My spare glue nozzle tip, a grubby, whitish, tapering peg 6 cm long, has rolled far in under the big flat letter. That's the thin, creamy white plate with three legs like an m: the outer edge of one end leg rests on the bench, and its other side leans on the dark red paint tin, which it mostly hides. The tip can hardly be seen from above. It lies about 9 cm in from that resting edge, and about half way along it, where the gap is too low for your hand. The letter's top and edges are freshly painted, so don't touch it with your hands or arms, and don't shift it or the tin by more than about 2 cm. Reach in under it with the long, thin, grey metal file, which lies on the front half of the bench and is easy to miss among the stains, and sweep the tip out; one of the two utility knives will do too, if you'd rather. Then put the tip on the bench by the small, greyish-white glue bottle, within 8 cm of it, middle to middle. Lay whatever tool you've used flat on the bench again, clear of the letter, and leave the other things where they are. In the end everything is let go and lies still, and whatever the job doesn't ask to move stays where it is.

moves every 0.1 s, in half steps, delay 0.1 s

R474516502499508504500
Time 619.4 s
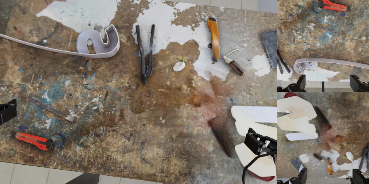C578 R577668262504588546401497514087 L398665284506587549401500512088

R448532505495516509500
R402560510492532515494
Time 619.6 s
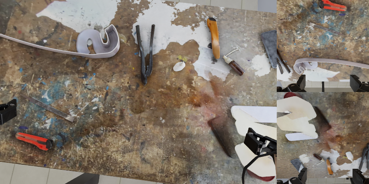C578 R576669262504589546401496515087 L398665284506587549401500512088

R364582513489544522494
R334600515487554526491
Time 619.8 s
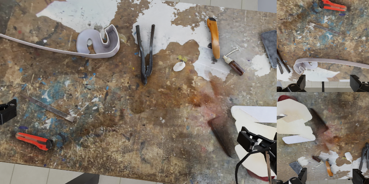C578 R571672262504589545402494520087 L398665284506587549401500512088

R314612516486560528490
R303618518484566529490
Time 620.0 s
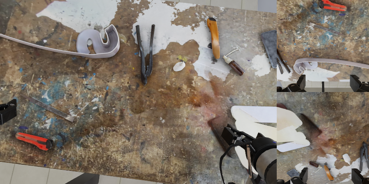C578 R562677263503591542405489531083 L398665284506587549401500512088

R296622516484568529493
R294624517484570527490
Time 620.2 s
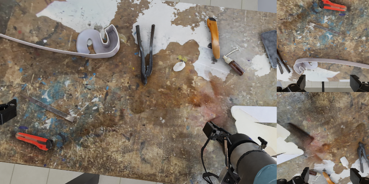C578 R550684264503592538411485544079 L398665284506587549401500512088

R292624517484570527492
R292626517483570525491
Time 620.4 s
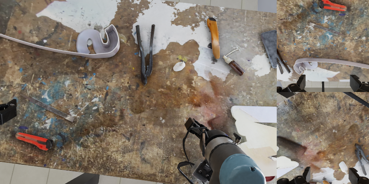C578 R538692266503594534420481557075 L398665284506587549401500512088

R292626515483570523492
R290626515483572521490
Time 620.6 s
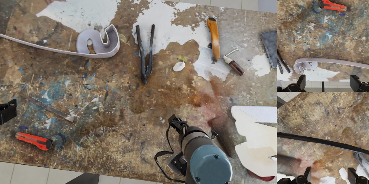C578 R526699267502595531430480568071 L398665284506587549401500512088

R290626515483572521493
R290626515484572518490
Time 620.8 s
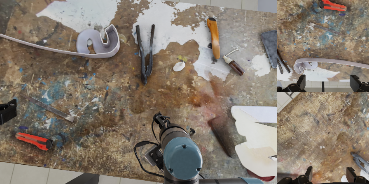C578 R513707268502596526442479579068 L398665284506587549401500512088

R290624517484572518492
R290624517484572516491
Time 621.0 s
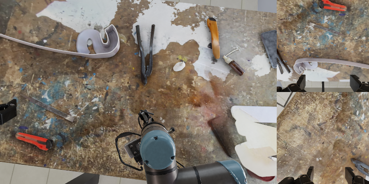C578 R501715269502597523455480587063 L398665284506587549401500512088

R290626517484574514493
R290626517482574513491
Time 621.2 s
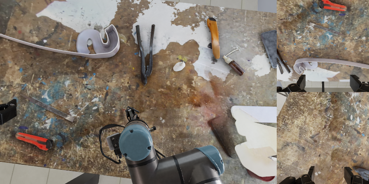C578 R488722270501598519470482594060 L398665284506587549401500512088

R290626517481574511493
R290626517481574511491
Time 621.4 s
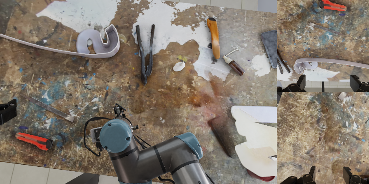C578 R473731271501599514489486598055 L398665284506587549401500512088

R290626517481574509492
R292626517483572508491
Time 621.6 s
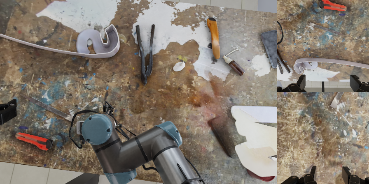C578 R463737272501599511501489599053 L398665284506587549401500512088

R292626517483572506492
R303616524484562504493
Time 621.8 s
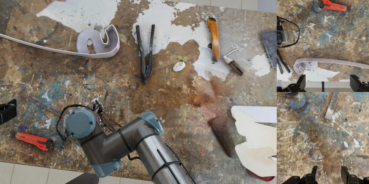C578 R451744273500600507516493598049 L398665284506587549401500512088

R314606528486554504494
R337590533490538501500
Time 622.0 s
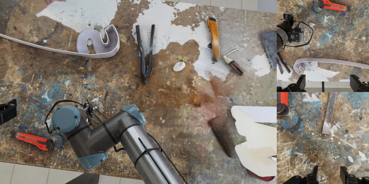C578 R436753275500600503533497594044 L398665284506587549401500512088

R358574536494526501500
R397560529496516501500
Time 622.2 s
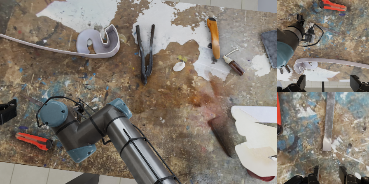C578 R429757277500600501539499592043 L398665284506587549401500512088

R430548520498508500500
R459532512
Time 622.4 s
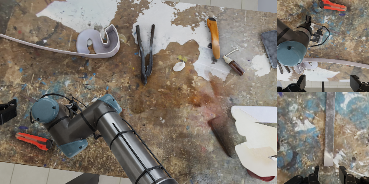C578 R421761279500600501542500591042 L398665284506587549401500512088

R478520505
R488512504
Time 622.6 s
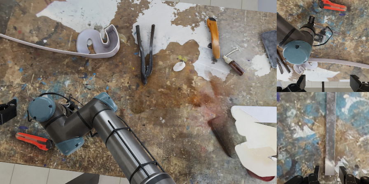C578 R418763280500600500543500590042 L398665284506587549401500512088

R492506503
R496502501
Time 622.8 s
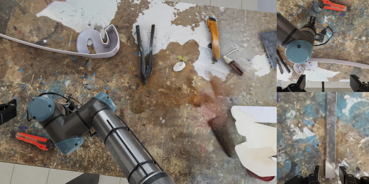C578 R418764280500600500543500590042 L398665284506587549401500512088

R496502501
hold
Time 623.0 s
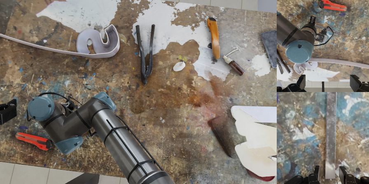C578 R418764280500600500543500590042 L398665284506587549401500512088

hold
R498502502
R499502504
R501504504
R501504506
R503504504500500500488
R503504504500500500488
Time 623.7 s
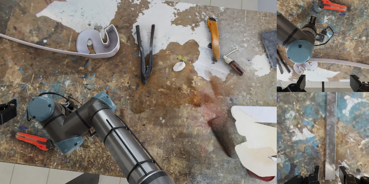C578 R418764280500600500543500590042 L398665284506587549401500512088

R501504504500500500488
R500504502
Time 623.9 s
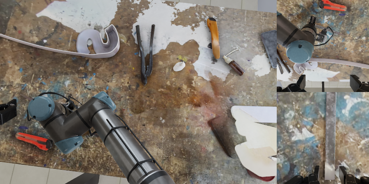C578 R418765280500600500543500590039 L398665284506587549401500512088

R500504502500500500494
R500504502
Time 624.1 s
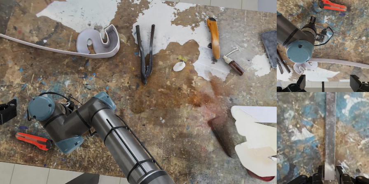C578 R418765280500600500543500590030 L398665284506587549401500512088

R500504502
R500504502
R500506502
R500506502
R502506500
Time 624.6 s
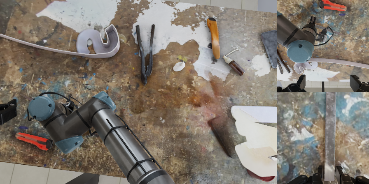C578 R418765281500600500543500590030 L398665284506587549401500512088

R502506500
R502506500
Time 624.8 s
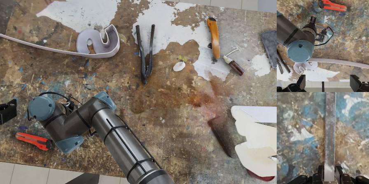C578 R418765281499600500543500590030 L398665284506587549401500512088

R500500500
hold
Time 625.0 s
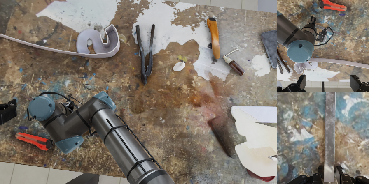C578 R418765281499600501543500590030 L398665284506587549401500512088

R500498500
R500496498
hold
R500496500500498500470
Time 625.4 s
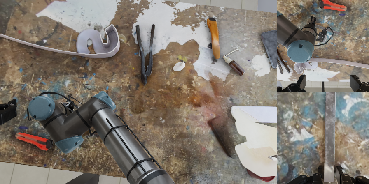C578 R418765281500600500543500590030 L398665284506587549401500512088

R500496500500498500470
R500496500500498500470
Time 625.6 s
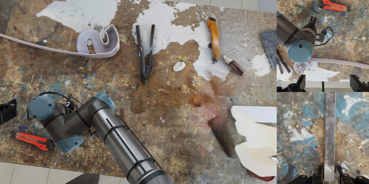C578 R418765281500600500543500590030 L398665284506587549401500512088

hold
R521482491500512500478
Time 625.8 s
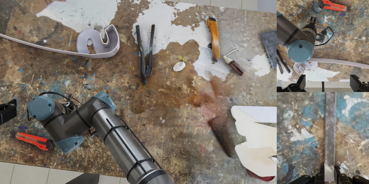C578 R418765281500600500543500590021 L398665284506587549401500512088

R542468482500528500480
R576456467500558500480
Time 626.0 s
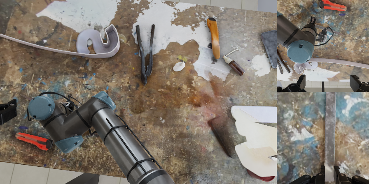C578 R418765281500600500544500590020 L398665284506587549401500512088

R605450455500586500480
R626454448500608500490
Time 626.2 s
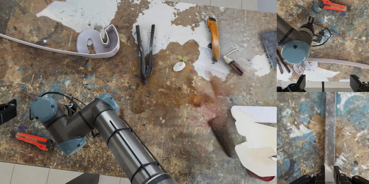C578 R423762278500600500556500583020 L398665284506587549401500512088

R637462442500624500490
R643470440500632500490
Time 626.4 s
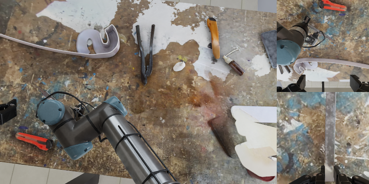C578 R429759276500600500569500572020 L398665284506587549401500512088

R647476439500636500490
R649480443500638500490
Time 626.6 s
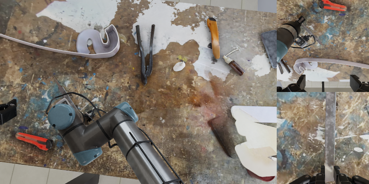C578 R438758272500600500586500551020 L398665284506587549401500512088

R652482448500638500490
R656484462500638500490
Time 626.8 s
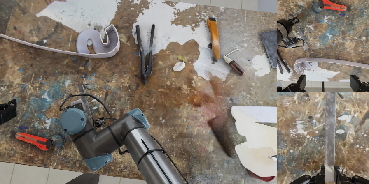C578 R449756268500600500598500517020 L398665284506587549401500512088

R662486473502638500490
R669490493502638500490
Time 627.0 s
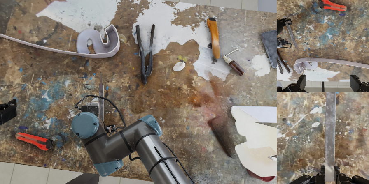C578 R458755266500600500599500488020 L398665284506587549401500512088

R675494508502638500490
R684498531500638500490
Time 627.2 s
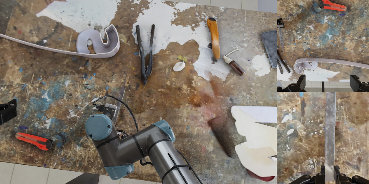C578 R468754266500600500592500461020 L398665284506587549401500512088

R691502550500638500490
R697506567500638500490
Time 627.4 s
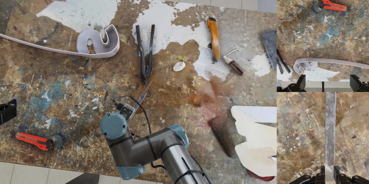C578 R479754268500600500577500436020 L398665284506587549401500512088

R701508579500638500490
R699512581500634500490
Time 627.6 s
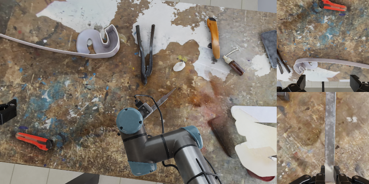C578 R488755271500600500561500421020 L398665284506587549401500512088

R697516581502630500490
R675532564502602500490
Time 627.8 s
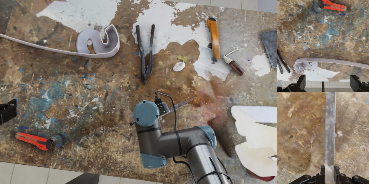C578 R500755276500600500537500407020 L398665284506587549401500512088

R650548548500578500490
R607552529500548500490
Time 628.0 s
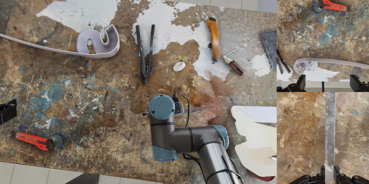C578 R511757281500600500514500401020 L398665284506587549401500512088

R571550514500528500490
R541536506500514500490
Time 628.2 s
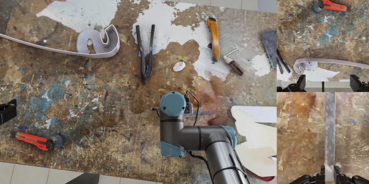C578 R518760283500600500502500400020 L398665284506587549401500512088

R521522503500508500490
R510512501
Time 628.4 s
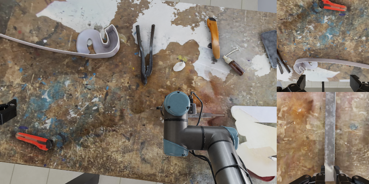C578 R521762284500600500498500400020 L398665284506587549401500512088

R506506499
R502504500
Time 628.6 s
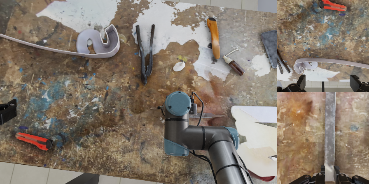C578 R522763284500600500497500400020 L398665284506587549401500512088

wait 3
R529506504
R558510508
R588508506
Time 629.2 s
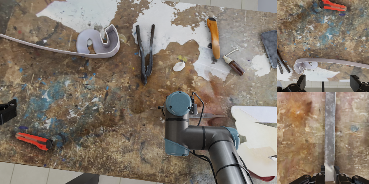C578 R524764284500600500496500400020 L398665284506587549401500512088

R609506503
R623504499
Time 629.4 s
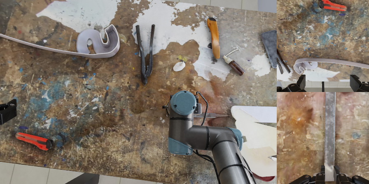C578 R528764285500600500496500400020 L398665284506587549401500512088

R631502498
R635500497
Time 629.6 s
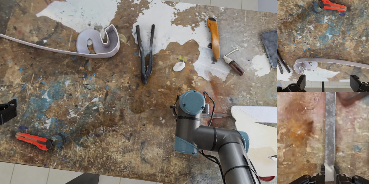C578 R535765285500600500496500400020 L398665284506587549401500512088

R637498497
R637498495
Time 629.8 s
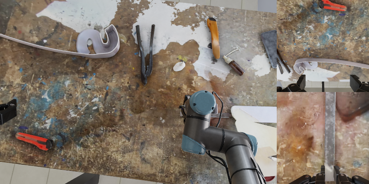C578 R543765285500600500496500400020 L398665284506587549401500512088

R637498495
R637498495
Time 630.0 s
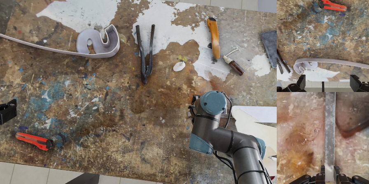C578 R551765284500600500496500400020 L398665284506587549401500512088

R639498495
R631498500502508500490
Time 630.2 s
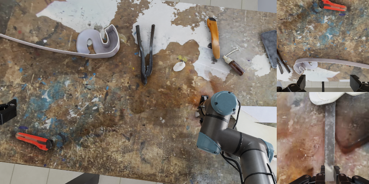C578 R559765284500600500496500400020 L398665284506587549401500512088

R622500505502516500490
R594500511502534500490
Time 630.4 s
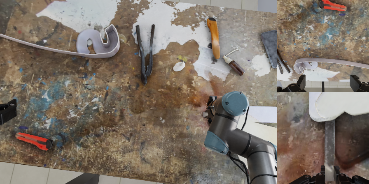C578 R569765284500600500495500400020 L398665284506587549401500512088

R569500519502548500490
R544498524500560500490
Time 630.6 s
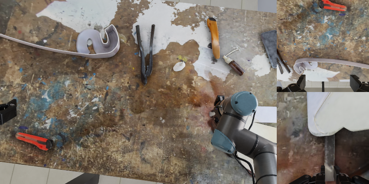C578 R574765284500600500490500401020 L398665284506587549401500512088

R528498528500566500490
R519498532500570500490
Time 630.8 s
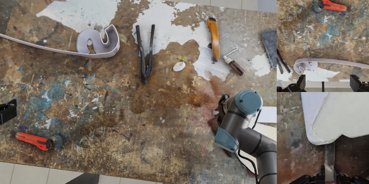C578 R577765286500600501478501402020 L398665284506587549401500512088

R515498532500572500490
R515500534500574500490
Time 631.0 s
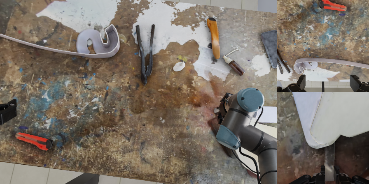C578 R578765288500600500461501408020 L398665284506587549401500512088

R513500535500574500490
R513500535500574500490
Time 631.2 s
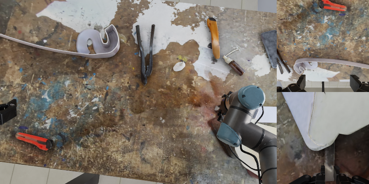C578 R579765290500600500450501413020 L398665284506587549401500512088

R511500535500574500490
R504498532500574500490
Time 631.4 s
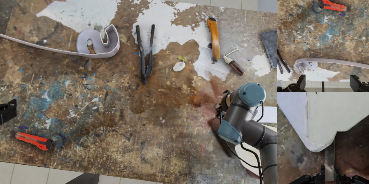C578 R580765292500600500437501422020 L398665284506587549401500512088

R498498529500574500490
R486498514500574500490
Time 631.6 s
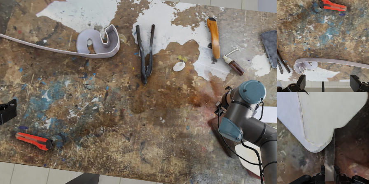C578 R580765294500600500426501433020 L398665284506587549401500512088

R474498502500574500490
R467500468500570502490
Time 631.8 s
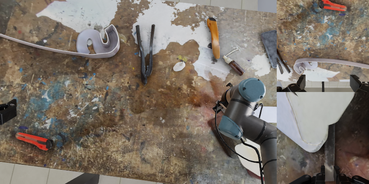C578 R580765295500600500416501445020 L398665284506587549401500512088

R463500441500568502490
R457498421500564500490
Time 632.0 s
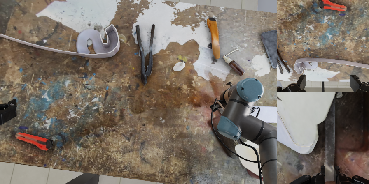C578 R578765294500600500409500458020 L398665284506587549401500512088

R451498410500560500490
R443498413500558500490
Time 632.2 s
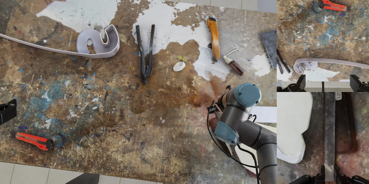C578 R575765289500600500404500471020 L398665284506587549401500512088

R438498420500554500490
R441498425500540500490
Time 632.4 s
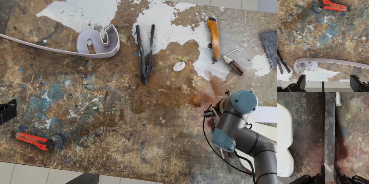C578 R572765284500600500401500483020 L398665284506587549401500512088

R448500431500528500490
R475500437500500500490
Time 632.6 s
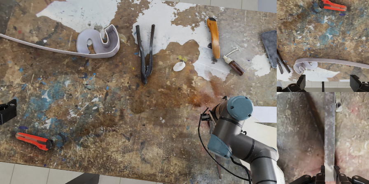C578 R569765279500600500400500493020 L398665284506587549401500512088

R500502441500476500490
R510500458500472500514
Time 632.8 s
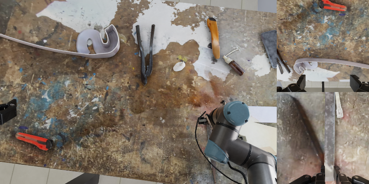C578 R566765275500600500400500495020 L398665284506587549401500512088

R514498472500476500514
R510498484500486500514
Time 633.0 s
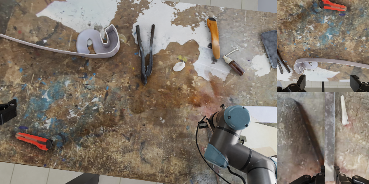C578 R567765272500600500401500489020 L398665284506587549401500512088

R505498491502492500514
R501498496502496500514
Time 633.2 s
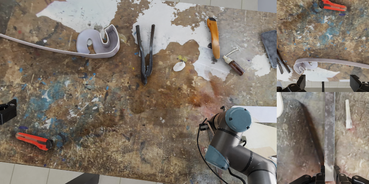C578 R568765271500600500401500485027 L398665284506587549401500512088

hold
hold
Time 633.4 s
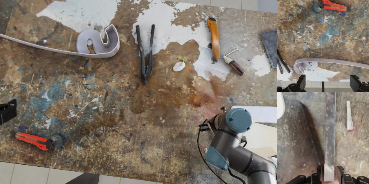C578 R568765271500600500401500484034 L398665284506587549401500512088

hold
hold
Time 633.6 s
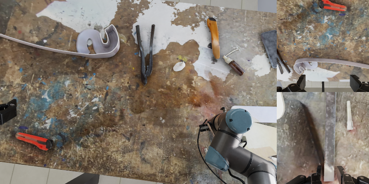C578 R568765271500600501401500484034 L398665284506587549401500512088

hold
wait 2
R495480480498500500490
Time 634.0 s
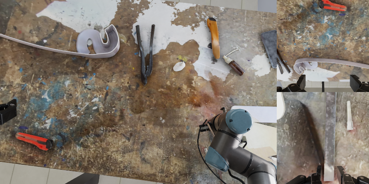C578 R568765271500600501401500484034 L398665284506587549401500512088

R488458459498498500490
R474454413498492500488
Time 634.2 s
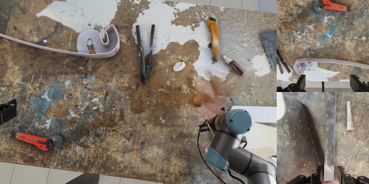C578 R568764271500600501401500484034 L398665284506587549401500512088

R462456374498488500490
R459478362498486500493
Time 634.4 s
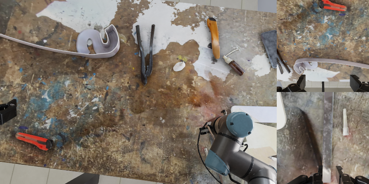C578 R566760265500600500402500482024 L398665284506587549401500512088

R459502364498486500500
R470510401498490500500
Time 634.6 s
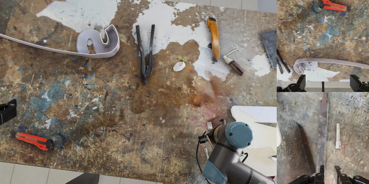C578 R564759258500600500402500480022 L398665284506587549401500512088

R481512434500494500500
R489510463
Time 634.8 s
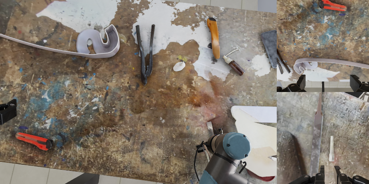C578 R562759251500600500403500477022 L398665284506587549401500512088

R495506480
R497504492
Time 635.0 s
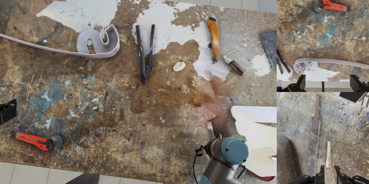C578 R561760248500600500403500476022 L398665284506587549401500512088

hold
hold
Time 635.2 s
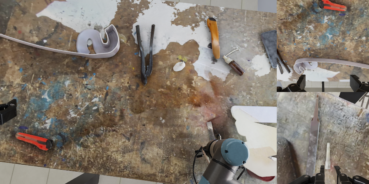C578 R561760248500600500403500476022 L398665284506587549401500512088

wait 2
R503514492498502500500
R506528483498504500500
R505532481
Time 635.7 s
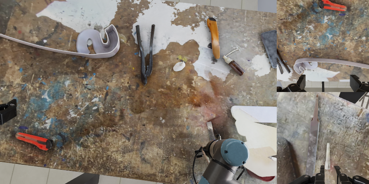C578 R561761248500600500403500477022 L398665284506587549401500512088

R506532485
R505524489500502500478
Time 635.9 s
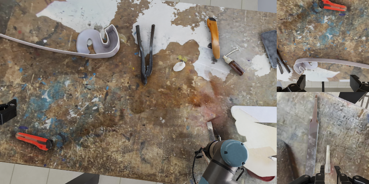C578 R561763246500600500403500478022 L398665284506587549401500512088

R503516494500502500478
R501508496500502500478
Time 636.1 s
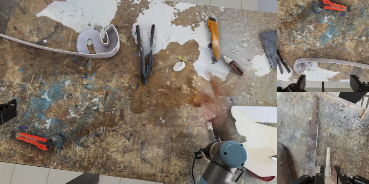C578 R561764246500600500402500478022 L398665284506587549401500512088

R502504498
R500502498500500500486
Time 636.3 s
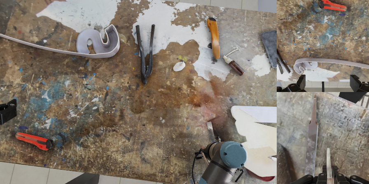C578 R561765246500600500402500478012 L398665284506587549401500512088

R500502498500500500490
R500502498500500500490
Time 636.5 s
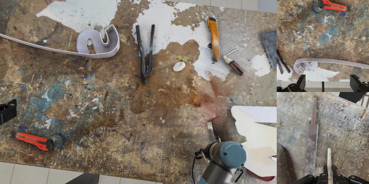C578 R562765246500600500402500478010 L398665284506587549401500512088

R494478513500492500490
R486454530500484500490
R467440569499458496490
R452432606501436492490
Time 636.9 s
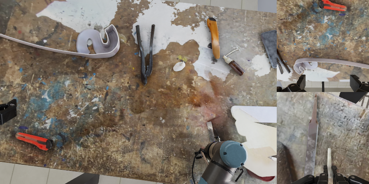C578 R560762248500600500403500474010 L398665284506587549401500512088

R438448636502412488490
R427464654502396484490
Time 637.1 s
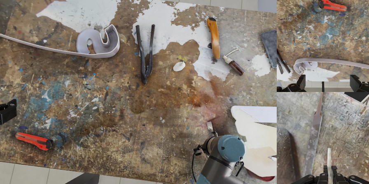C578 R558758254502600500408502461010 L398665284506587549401500512088

R420478667499386482490
R415488673499380480490
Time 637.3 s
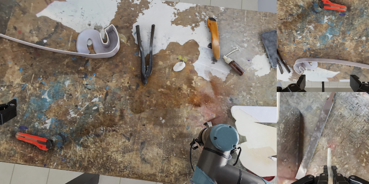C578 R554757261504600501416504446010 L398665284506587549401500512088

R414494676495378478490
R412496678493378479490
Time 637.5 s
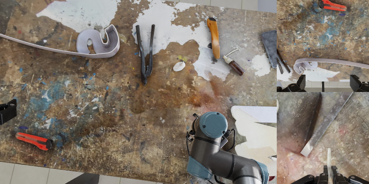C578 R549756272508600502432507427010 L398665284506587549401500512088

R412498678491378477490
R412498678489378477490
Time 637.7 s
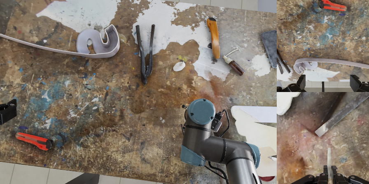C578 R544755282511599503453508412010 L398665284506587549401500512088

R414500678486380476490
R416504677485382476490
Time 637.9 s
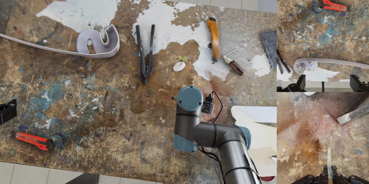C578 R539755293515599505477508403010 L398665284506587549401500512088

R431516667487400480490
R445528657487418482490
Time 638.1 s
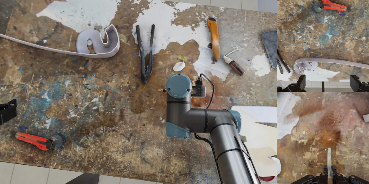C578 R534755303519598506502506400010 L398665284506587549401500512088

R464538632492444487490
R481544612495464493490
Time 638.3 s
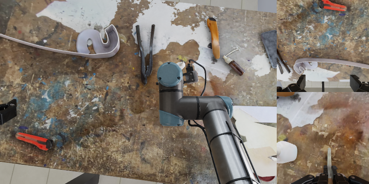C578 R530757315522597508524502403010 L398665284506587549401500512088

R489542578497480496490
R495538553498490498490
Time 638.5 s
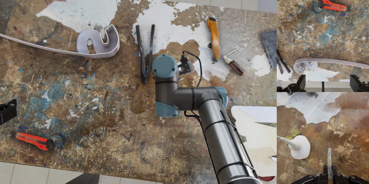C578 R529759320522597508530501404010 L398665284506587549401500512088

R496526531
R498518516
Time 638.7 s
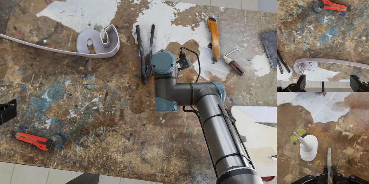C578 R529762324522597508532501405010 L398665284506587549401500512088

R499510508
R501504506
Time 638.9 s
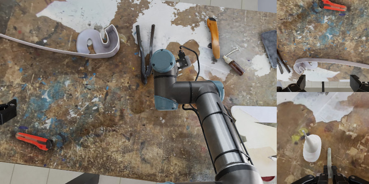C578 R529763325523597508532500405010 L398665284506587549401500512088

hold
hold
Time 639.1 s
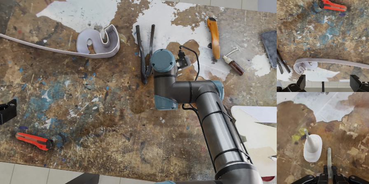C578 R529763325523597508532500405010 L398665284506587549401500512088

hold
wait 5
R500500498500498500515
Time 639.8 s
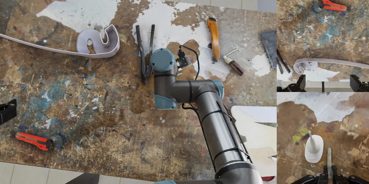C578 R529763325523597508533500405010 L398665284506587549401500512088

R500500498500496500515
R491474493500498500515
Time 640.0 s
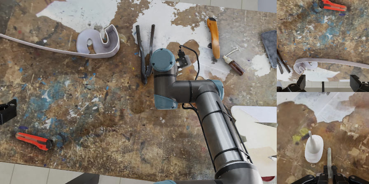C578 R529763325523597508533500406010 L398665284506587549401500512088

R482448488500500500515
R468412474500500502530
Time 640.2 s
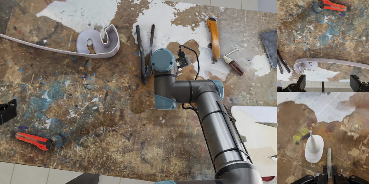C578 R528762325523597508534500406025 L398665284506587549401500512088

R455382464499502506517
R442358449497502510540
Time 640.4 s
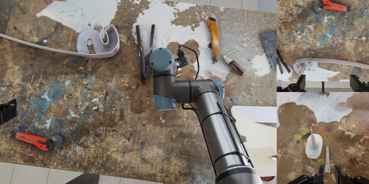C578 R527758324523597508533500406025 L398665284506587549401500512088

R435346436496502515540
R437354436496500515540
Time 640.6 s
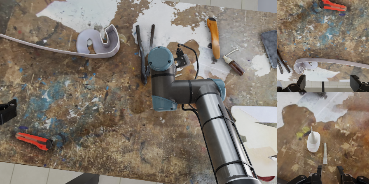C578 R524750321521598507533500406037 L398665284506587549401500512088

R441366438496500515540
R457404453497500510537
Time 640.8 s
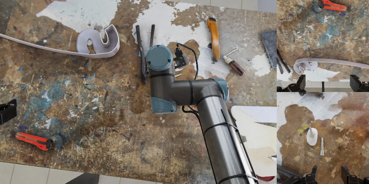C578 R520741317518598506533500406057 L398665284506587549401500512088

R472436470499500508523
R483464482499500504519
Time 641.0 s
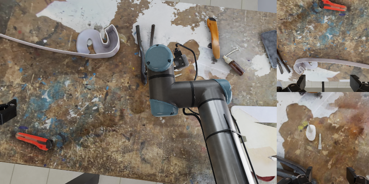C578 R517735314515599505533500406073 L398665284506587549401500512088

R491480491500500502510
R495490497
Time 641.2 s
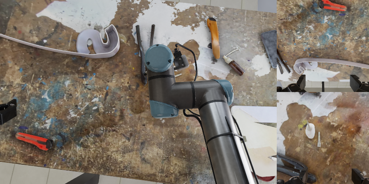C578 R516732313514599505533500406086 L398665284506587549401500512088

R496494499
R498496498
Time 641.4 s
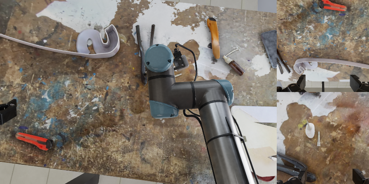C578 R516732313514599505533500406087 L398665284506587549401500512088

R498496498
R498496500
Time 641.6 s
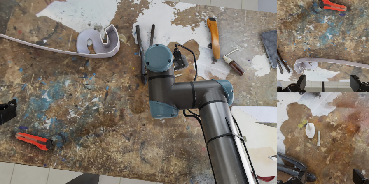C578 R516732313514599505533500406087 L398665284506587549401500512088

hold
hold
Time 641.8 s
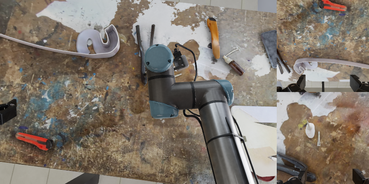C578 R516732313514599505533500406087 L398665284506587549401500512088

hold
hold
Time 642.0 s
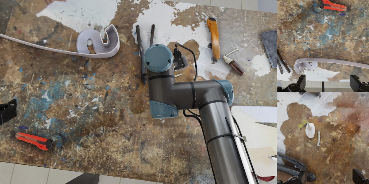C578 R516732313514599505533500406087 L398665284506587549401500512088

hold
hold
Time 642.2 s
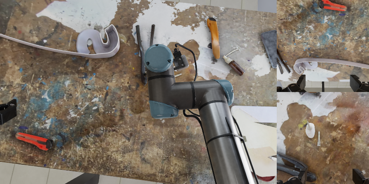C578 R516732313514599505533500406087 L398665284506587549401500512088

hold
hold
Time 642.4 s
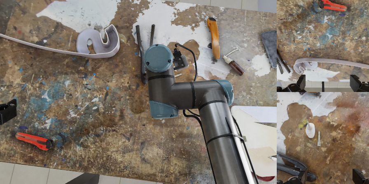C578 R516731313514599505533500406087 L398665284506587549401500512088

hold
hold
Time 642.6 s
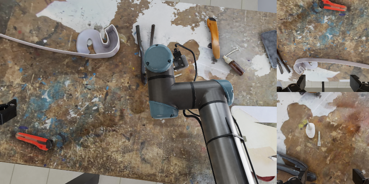C578 R516731313514599505533500406087 L398665284506587549401500512088

done
